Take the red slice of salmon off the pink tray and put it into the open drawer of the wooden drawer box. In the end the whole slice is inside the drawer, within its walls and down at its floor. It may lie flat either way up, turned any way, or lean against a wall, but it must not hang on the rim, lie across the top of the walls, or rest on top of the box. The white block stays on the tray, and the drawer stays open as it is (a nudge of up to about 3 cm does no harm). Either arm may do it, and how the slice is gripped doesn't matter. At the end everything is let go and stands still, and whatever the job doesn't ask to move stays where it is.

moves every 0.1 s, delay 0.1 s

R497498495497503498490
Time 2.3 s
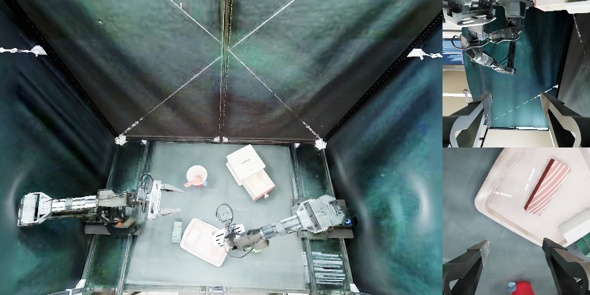C564 R504772272469591527408478467064 L465718296600493496504502600065

R495496491493506496490
R490494484488511494494
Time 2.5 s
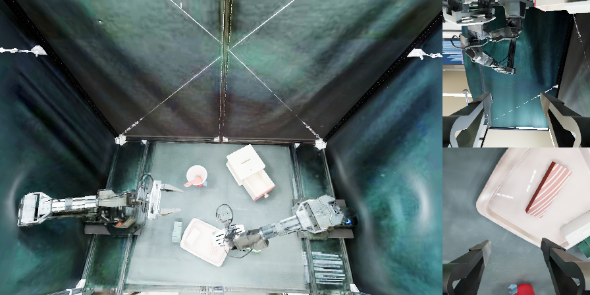C564 R505773271471592526407480469058 L465718296600493496504502600065

R485493481484516492500
R484495482483518490500
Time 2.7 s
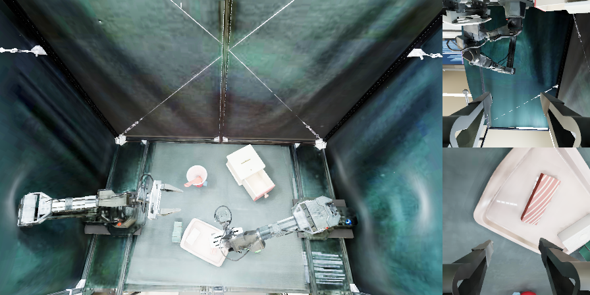C564 R504772267477595520404482477055 L465718296600493496504502600065

R484498484483519488500
R485501486485517490500
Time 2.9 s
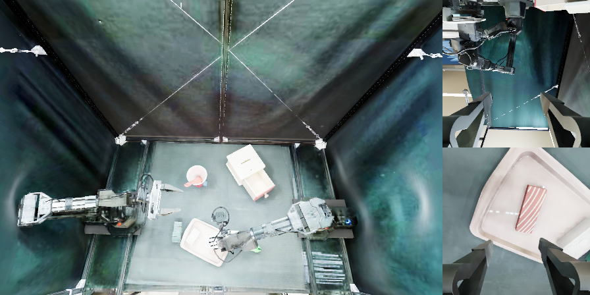C564 R502773263487598513401488488055 L465718296600493496504502600065

R487503488488515491500
R489504492492511494500
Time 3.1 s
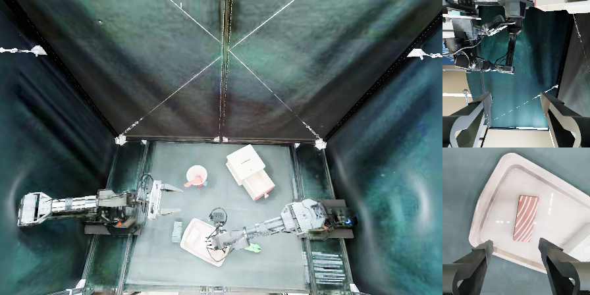C564 R500774261495600505400495498055 L465718296600493496504502600065

R490504495495508497500
R492501498497505500500
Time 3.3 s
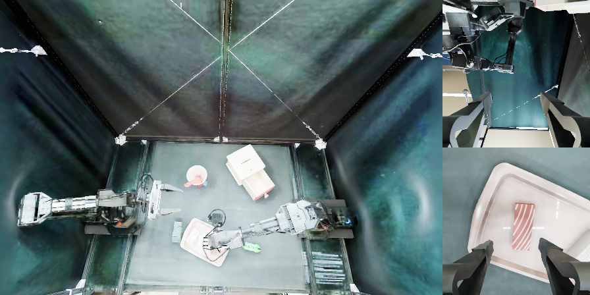C564 R499776259500600502400500504055 L465718296600493496504502600065

R493496501498503501500
R494494503499503502500
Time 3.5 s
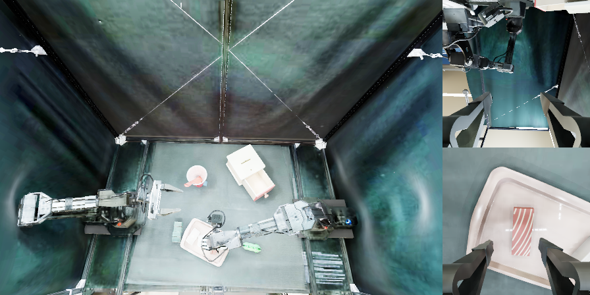C564 R499778258501600500400501505055 L465718296600493496504502600065

R494493503499502502500
R494494503
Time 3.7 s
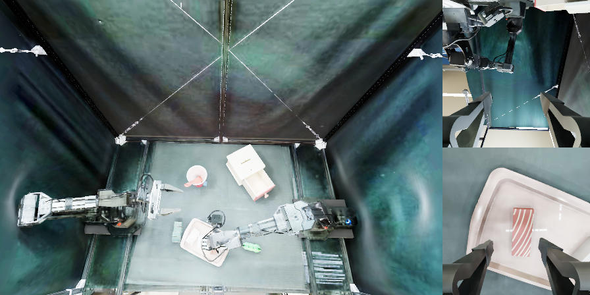C564 R499778258501600500400501506055 L465718296600493496504502600065

R494493504
R495493504
R494493504499502502500
R494493503
R494493503
R494493503
R494493504
R494493503
R494493504
R494493503
R494493504
R494493503
R494493504
R494493503
R494493503
R494493503
R494493503
R494493504
R494493503
R494493504
R495496503
R495499503500503501500
R496501504
R496503503
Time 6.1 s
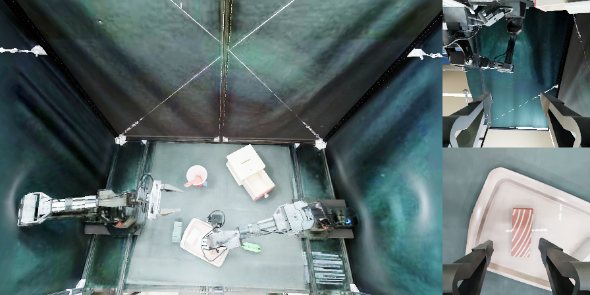C564 R499778258501600500400501506055 L465718296600493496504502600065

R495502504500502501500
R496502504
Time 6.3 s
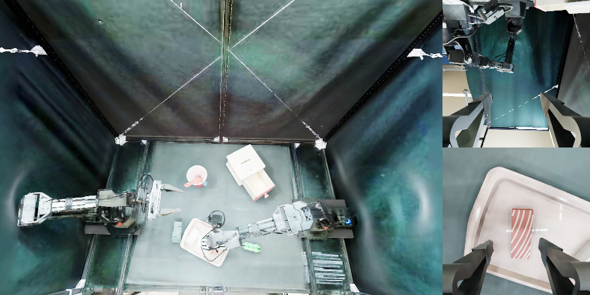C564 R499780258501600500400501506055 L465718296600493496504502600065

R497503504
R496503503
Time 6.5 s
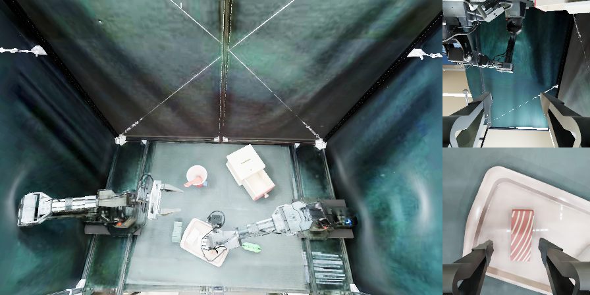C564 R498781258501600500400501506055 L465718296600493496504502600065

R498504504
R499505504
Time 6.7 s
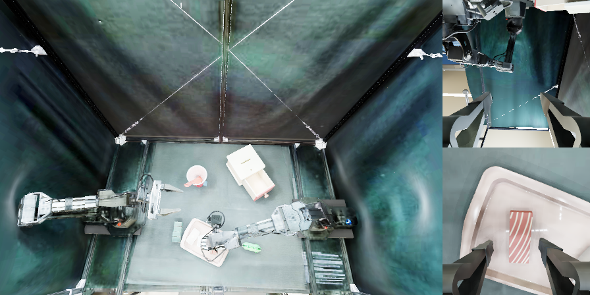C564 R498782258501600500400501506055 L465718296600493496504502600065

R499506504
R499505504
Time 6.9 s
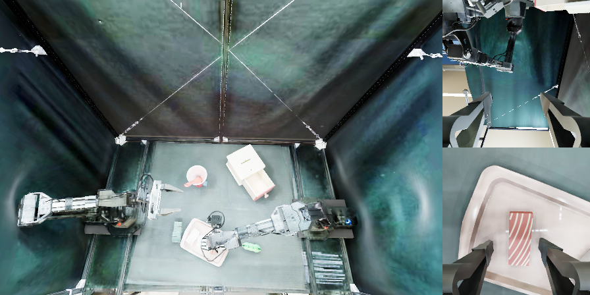C564 R498783258501600500400501507055 L465718296600493496504502600065

R499505504
R500500500500500500500
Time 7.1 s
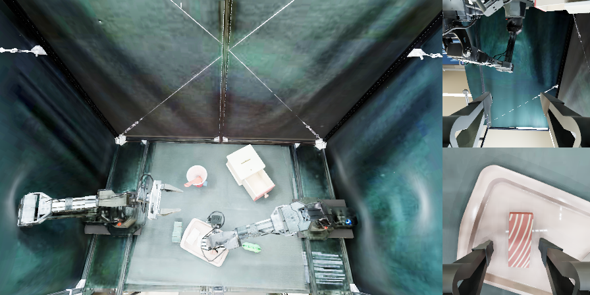C564 R498783258501600500400501507055 L465718296600493496504502600065

hold
R501499501
R500498501
R501498501
R500496502
R500496502
R500495501
R499494501
R499494501
R499494500
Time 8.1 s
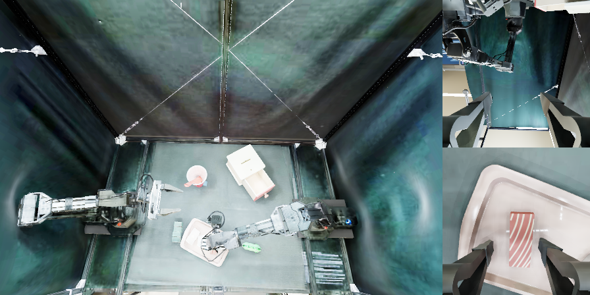C564 R498783258501600500400501507054 L465718296600493496504502600065

R498494501
R497494501
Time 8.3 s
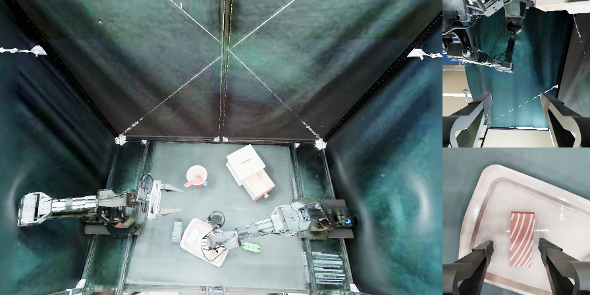C564 R499783258502600500400502507054 L465718296600493496504502600065

R497494501500501501460
R497494501500501501460
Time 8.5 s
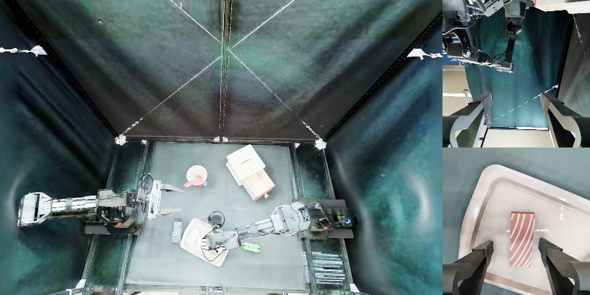C564 R499783258502600500400502506048 L465718296600493496504502600065

R497494501500501501460
R496494500499500502475
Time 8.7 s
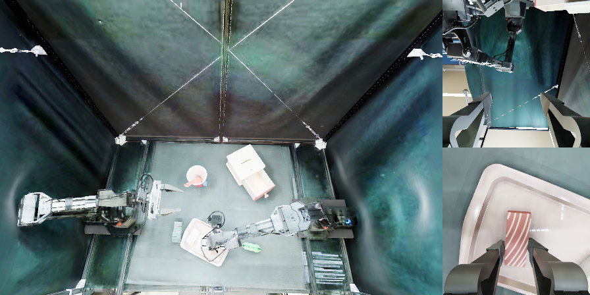C564 R499783258502600500400502506026 L465718296600493496504502600065

R496494500500500502475
R497494500500501501475
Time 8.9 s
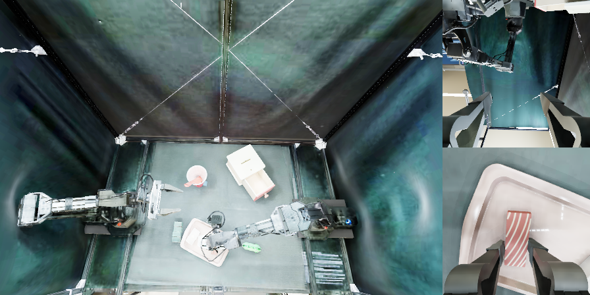C564 R499783258502600500400502506026 L465718296600493496504502600065

R498484501
R498474502
R503457510499498502490
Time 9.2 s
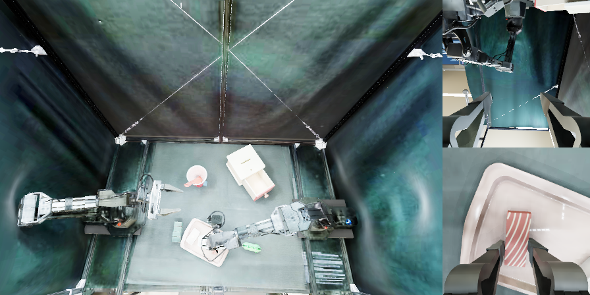C564 R500783258503600501400503506026 L465718296600493496504502600065

R506440517499496504490
R515436529499493504490
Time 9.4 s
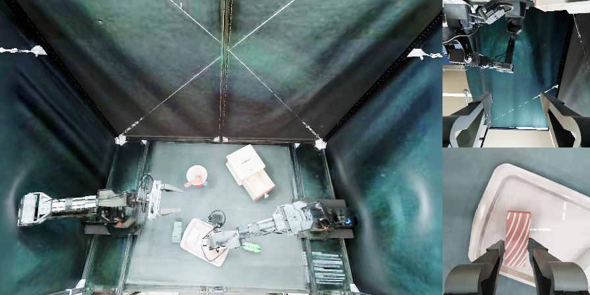C564 R501777259503600501400503503026 L465718296600493496504502600065

R524441540499492502490
R529449548499490502490
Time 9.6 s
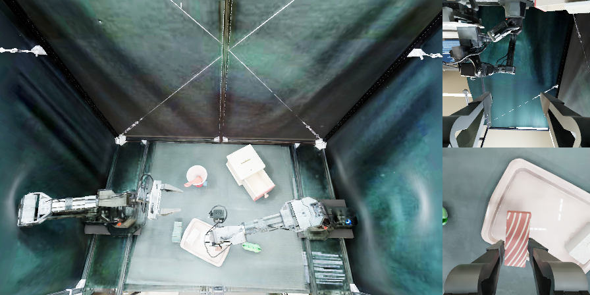C564 R504767263502600500400502497026 L465718296600493496504502600065

R533455552499489502490
R536461553499488502490
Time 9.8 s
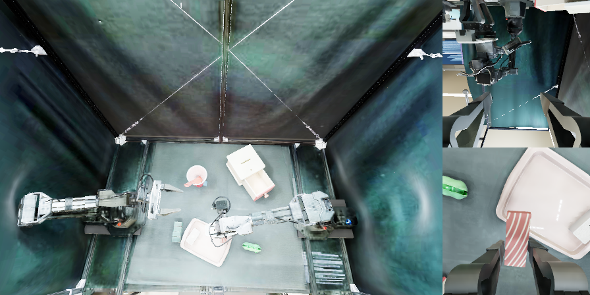C564 R509759272501600500401501489026 L465718296600493496504502600065

R537465554499488502490
R539471554499488501490
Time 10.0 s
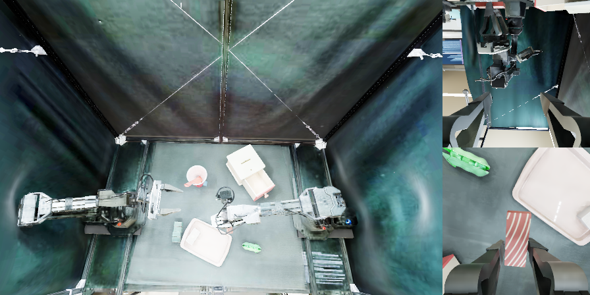C564 R515753281501600500402501480026 L465718296600493496504502600065

R540475555499488501490
R540480556500488501490
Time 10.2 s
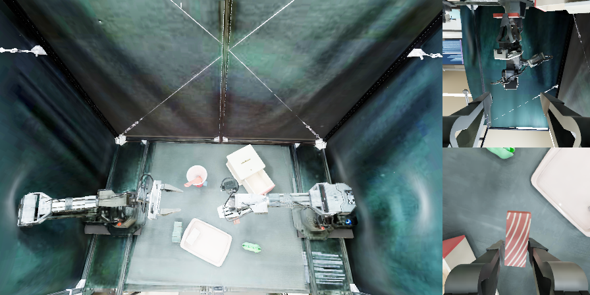C564 R522748290500600500405500470026 L465718296600493496504502600065

R541484556500488502490
R541489556500489501490
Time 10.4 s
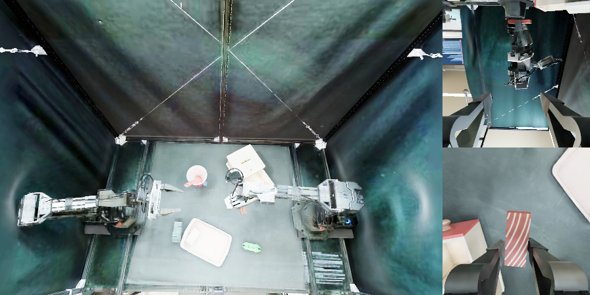C564 R529745300500600500408500461026 L465718296600493496504502600065

R542492556500491501490
R540499554499494501490
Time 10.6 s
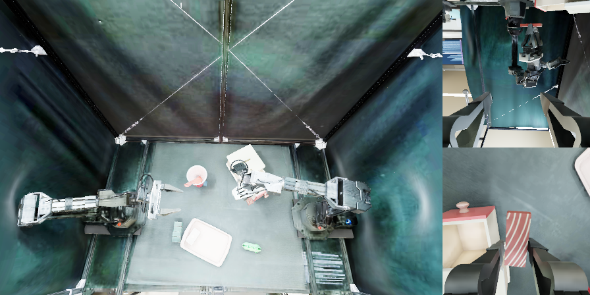C564 R536744310500600500412500453026 L465718296600493496504502600065

R539505552499495501490
R531514542
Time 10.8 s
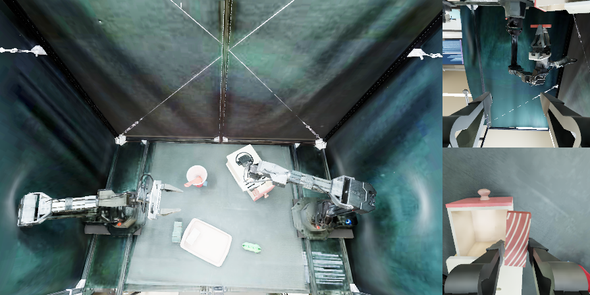C564 R543744320500600499414499448026 L465718296600493496504502600065

R524519534
R514520519
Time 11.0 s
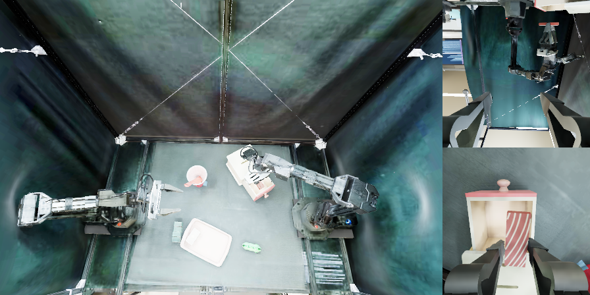C564 R549747327500600499415499447026 L465718296600493496504502600065

R507518511
R502512504
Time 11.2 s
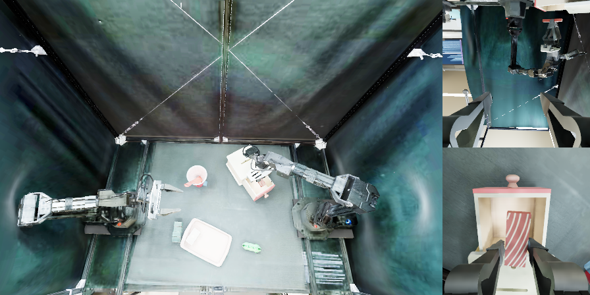C564 R551750330499600500415499447026 L465718296600493496504502600065

R501506503
R501502502
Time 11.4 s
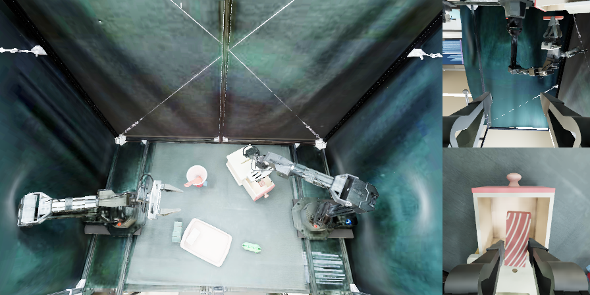C564 R551752331499600500415499447026 L465718296600493496504502600065

R501502502
R501502502
R501501502
R500501502
R500501503
R500501503
R501501502
R501501502
R500501502
R501501502
R500501502
R501501502
R501501502
R501501502
R501501502
R500501503
R500501503
R500501502
R500500503
R501501502
R501501502
R500500503
R502504503
R504508503
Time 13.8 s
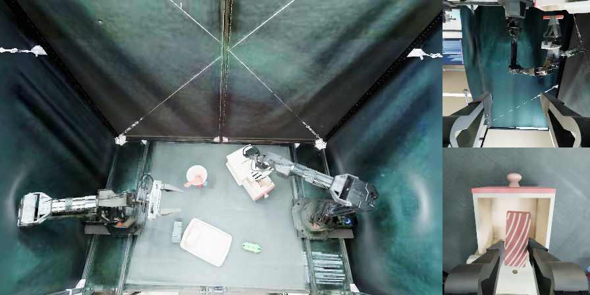C564 R551752330499600500415499447026 L465718296600493496504502600065

R505517503
R503524502
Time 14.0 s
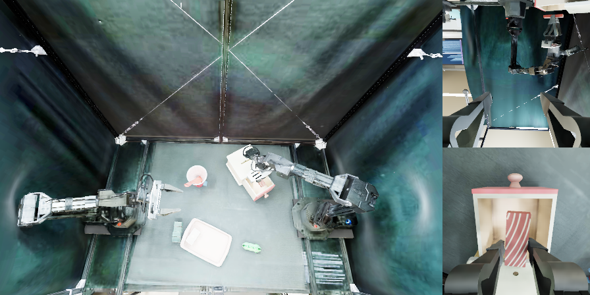C564 R552754331499600500415499447026 L465718296600493496504502600065

R502531502
R501535502
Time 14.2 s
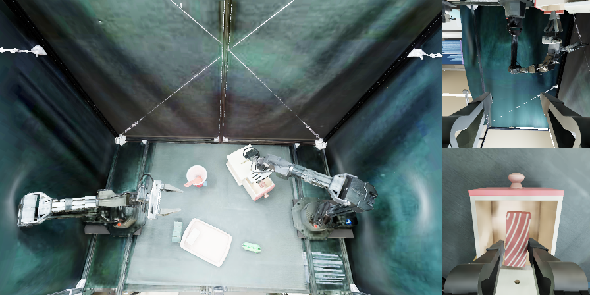C564 R552758331499600500415499447026 L465718296600493496504502600065

R500535502
R501536501
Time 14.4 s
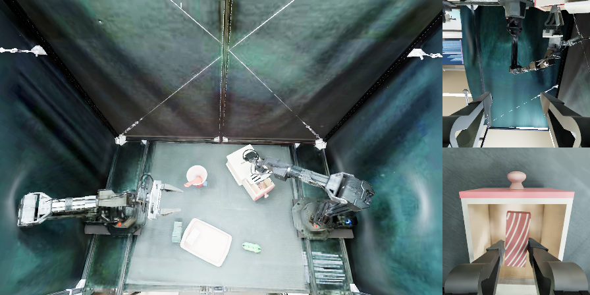C564 R552764331499600500415499447026 L465718296600493496504502600065

R501532501
R501528502
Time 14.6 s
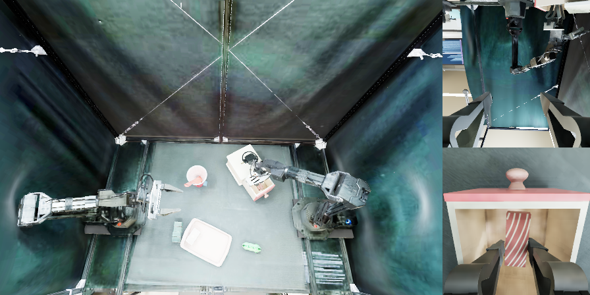C564 R552770331499600500415499447026 L465718296600493496504502600065

R500522501
R500519501
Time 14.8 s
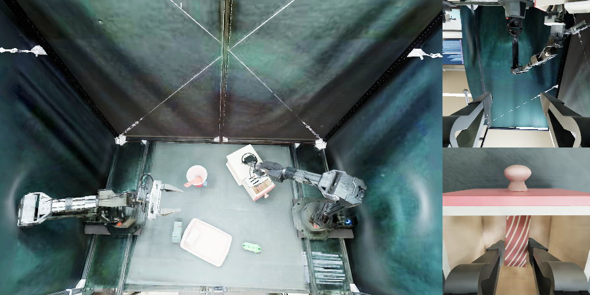C564 R552774331499600500415499447026 L465718296600493496504502600065

R500514501
R501510500
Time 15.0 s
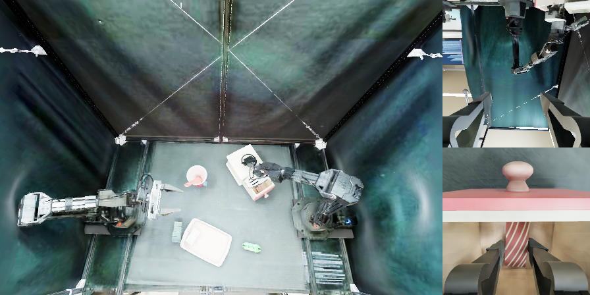C564 R552777331499600500415499447026 L465718296600493496504502600065

R501506500
R501503501
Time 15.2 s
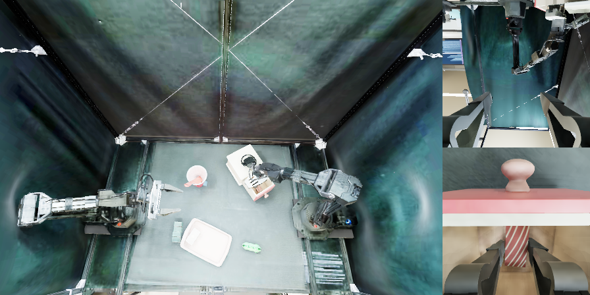C564 R552779331499600500415499447026 L465718296600493496504502600065

R502502500
R501502501
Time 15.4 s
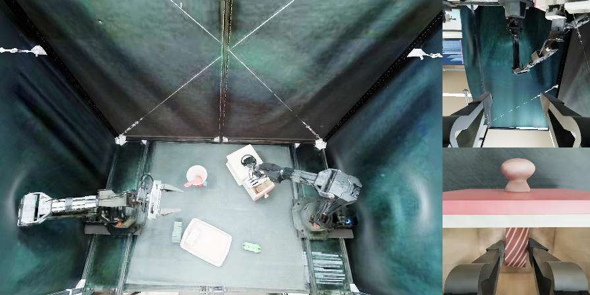C564 R552779331499600500415499447026 L465718296600493496504502600065

R501502500
hold
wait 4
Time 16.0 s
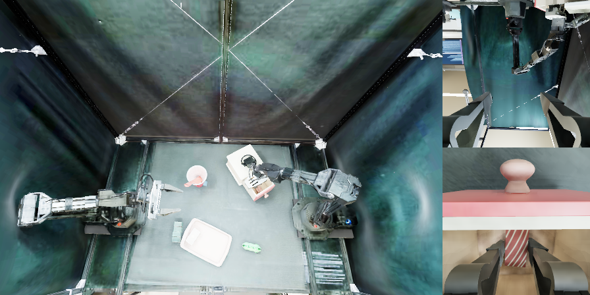C564 R552779331499600500415499448026 L465718296600493496504502600065

R501500501500501500514
R501500501500501500511
R500500501500501500508
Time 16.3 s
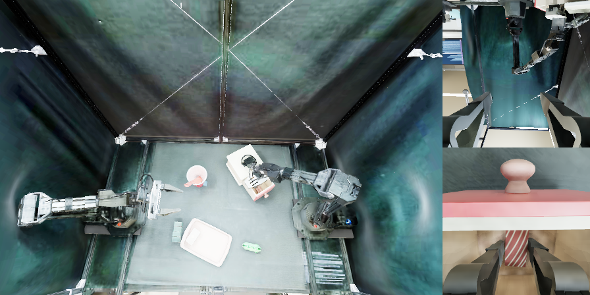C564 R552779331499600499415499448032 L465718296600493496504502600065

hold
hold
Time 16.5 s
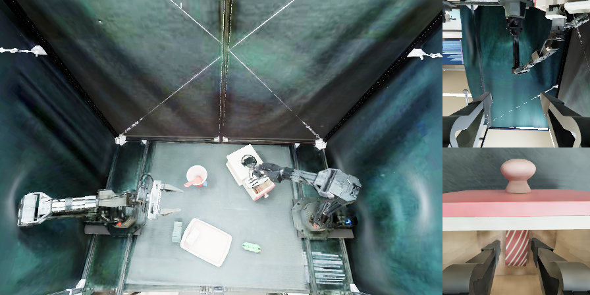C564 R552780331499600499415499448036 L465718296600493496504502600065

hold
R500489500
R499478501
R497458502
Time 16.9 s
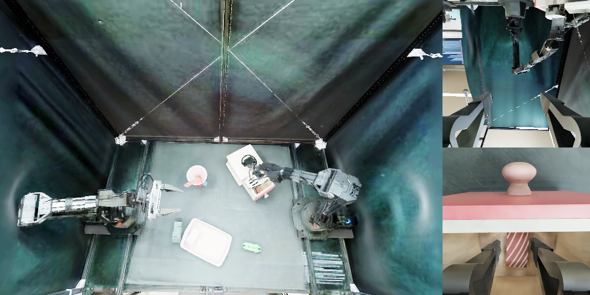C564 R553779330500600499415500448036 L465718296600493496504502600065

R494443504
R494435504
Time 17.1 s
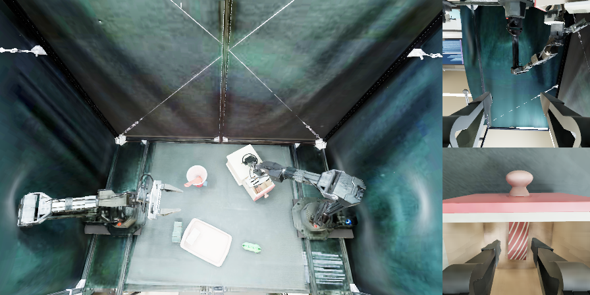C564 R553772330501600498415500448036 L465718296600493496504502600065

R495434504
R495440504
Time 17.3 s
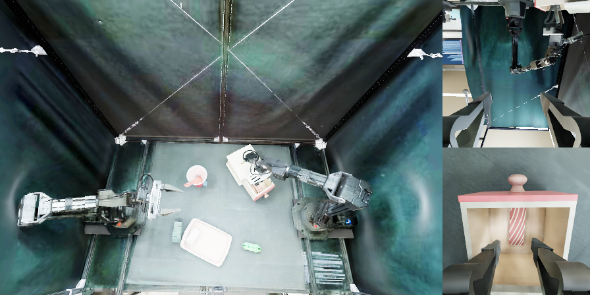C564 R553762330501600498415500448036 L465718296600493496504502600065

R496447504
R496459502502500502529
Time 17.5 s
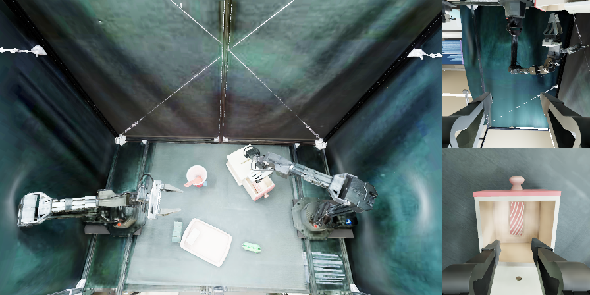C564 R553752331501600498415500448036 L465718296600493496504502600065

R496468503502500502529
R497479502502500502517
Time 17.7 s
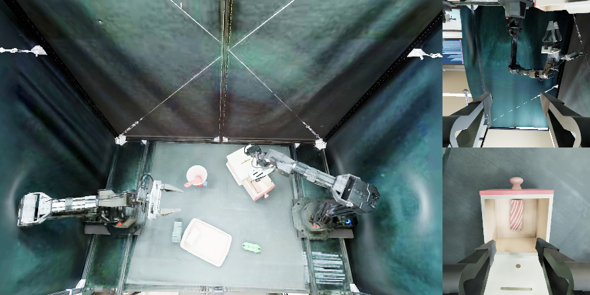C564 R553747331501600498415500448055 L465718296600493496504502600065

R497487502
R496491503
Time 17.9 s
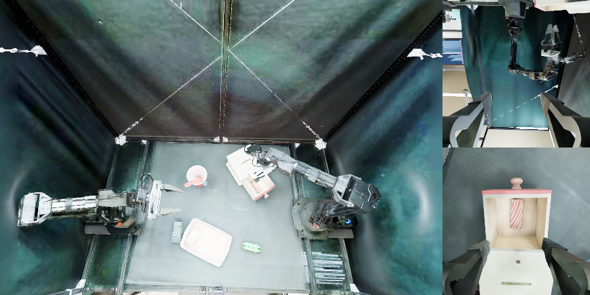C564 R553745330501600498415500448064 L465718296600493496504502600065

R496492503
R496492503
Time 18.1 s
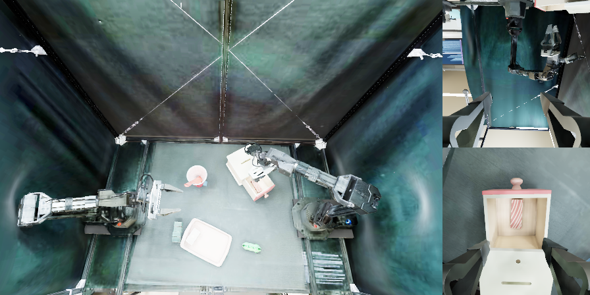C564 R553744330501600498415500448064 L465718296600493496504502600065

R496492503
R496493503
R497493503
R496493503
R496493503
R496493503
R496493503
R497493502
R498494502
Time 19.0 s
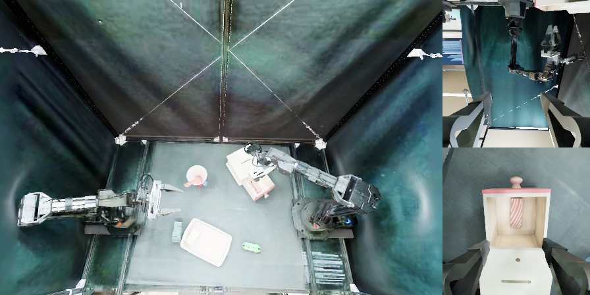C564 R552744331500600499415499448064 L465718296600493496504502600065

R498496501
R498497501
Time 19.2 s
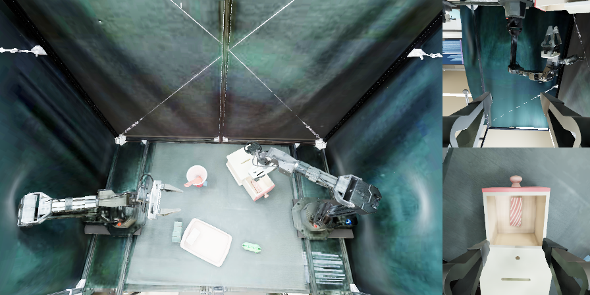C564 R552743331500600499415499448064 L465718296600493496504502600065

R499497501
R499498500
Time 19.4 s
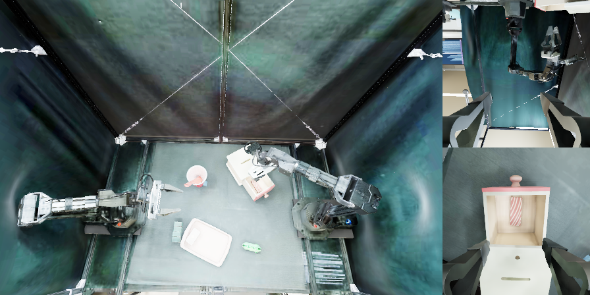C564 R552743331499600499415499448064 L465718296600493496504502600065

R498497501
R499497501
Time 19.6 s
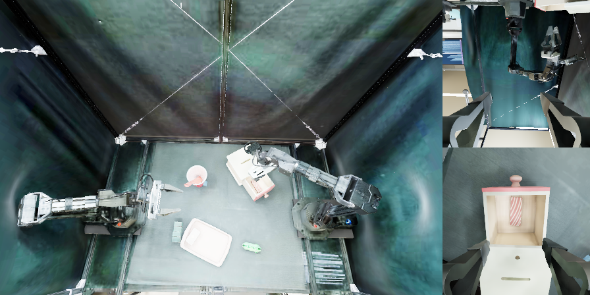C564 R552743331499600499415499448064 L465718296600493496504502600065

R499498500
R499498500
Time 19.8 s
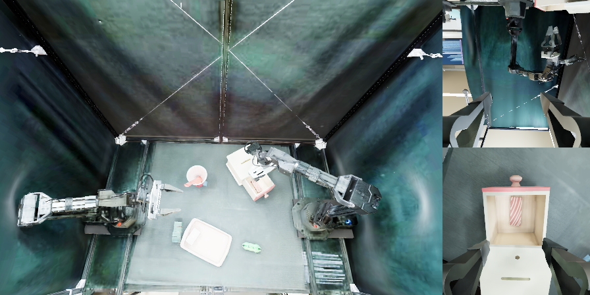C564 R552743331499600499415499448064 L465718296600493496504502600065

R499497500
R499498500
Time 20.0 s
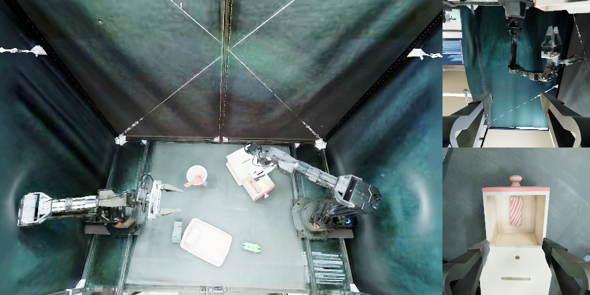C564 R552743331499600499415499448064 L465718296600493496504502600065

R499498500
R499498500
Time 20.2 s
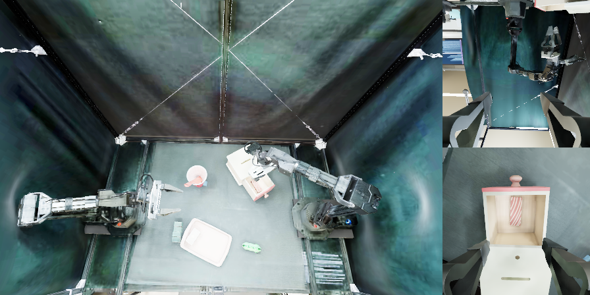C564 R552743331499600499415499448064 L465718296600493496504502600065

R499498501
R499498500
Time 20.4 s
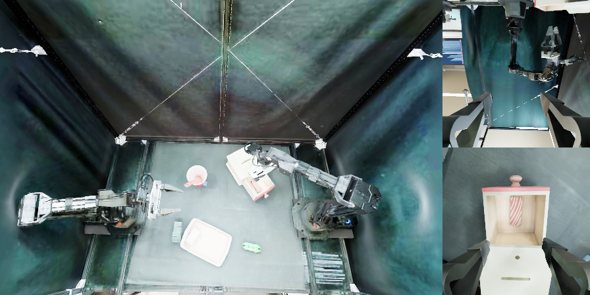C564 R552743331499600499415499448064 L465718296600493496504502600065

R499498500
R499498501
R499497500
R499498500
R499498501
R499498500
R499498500
done
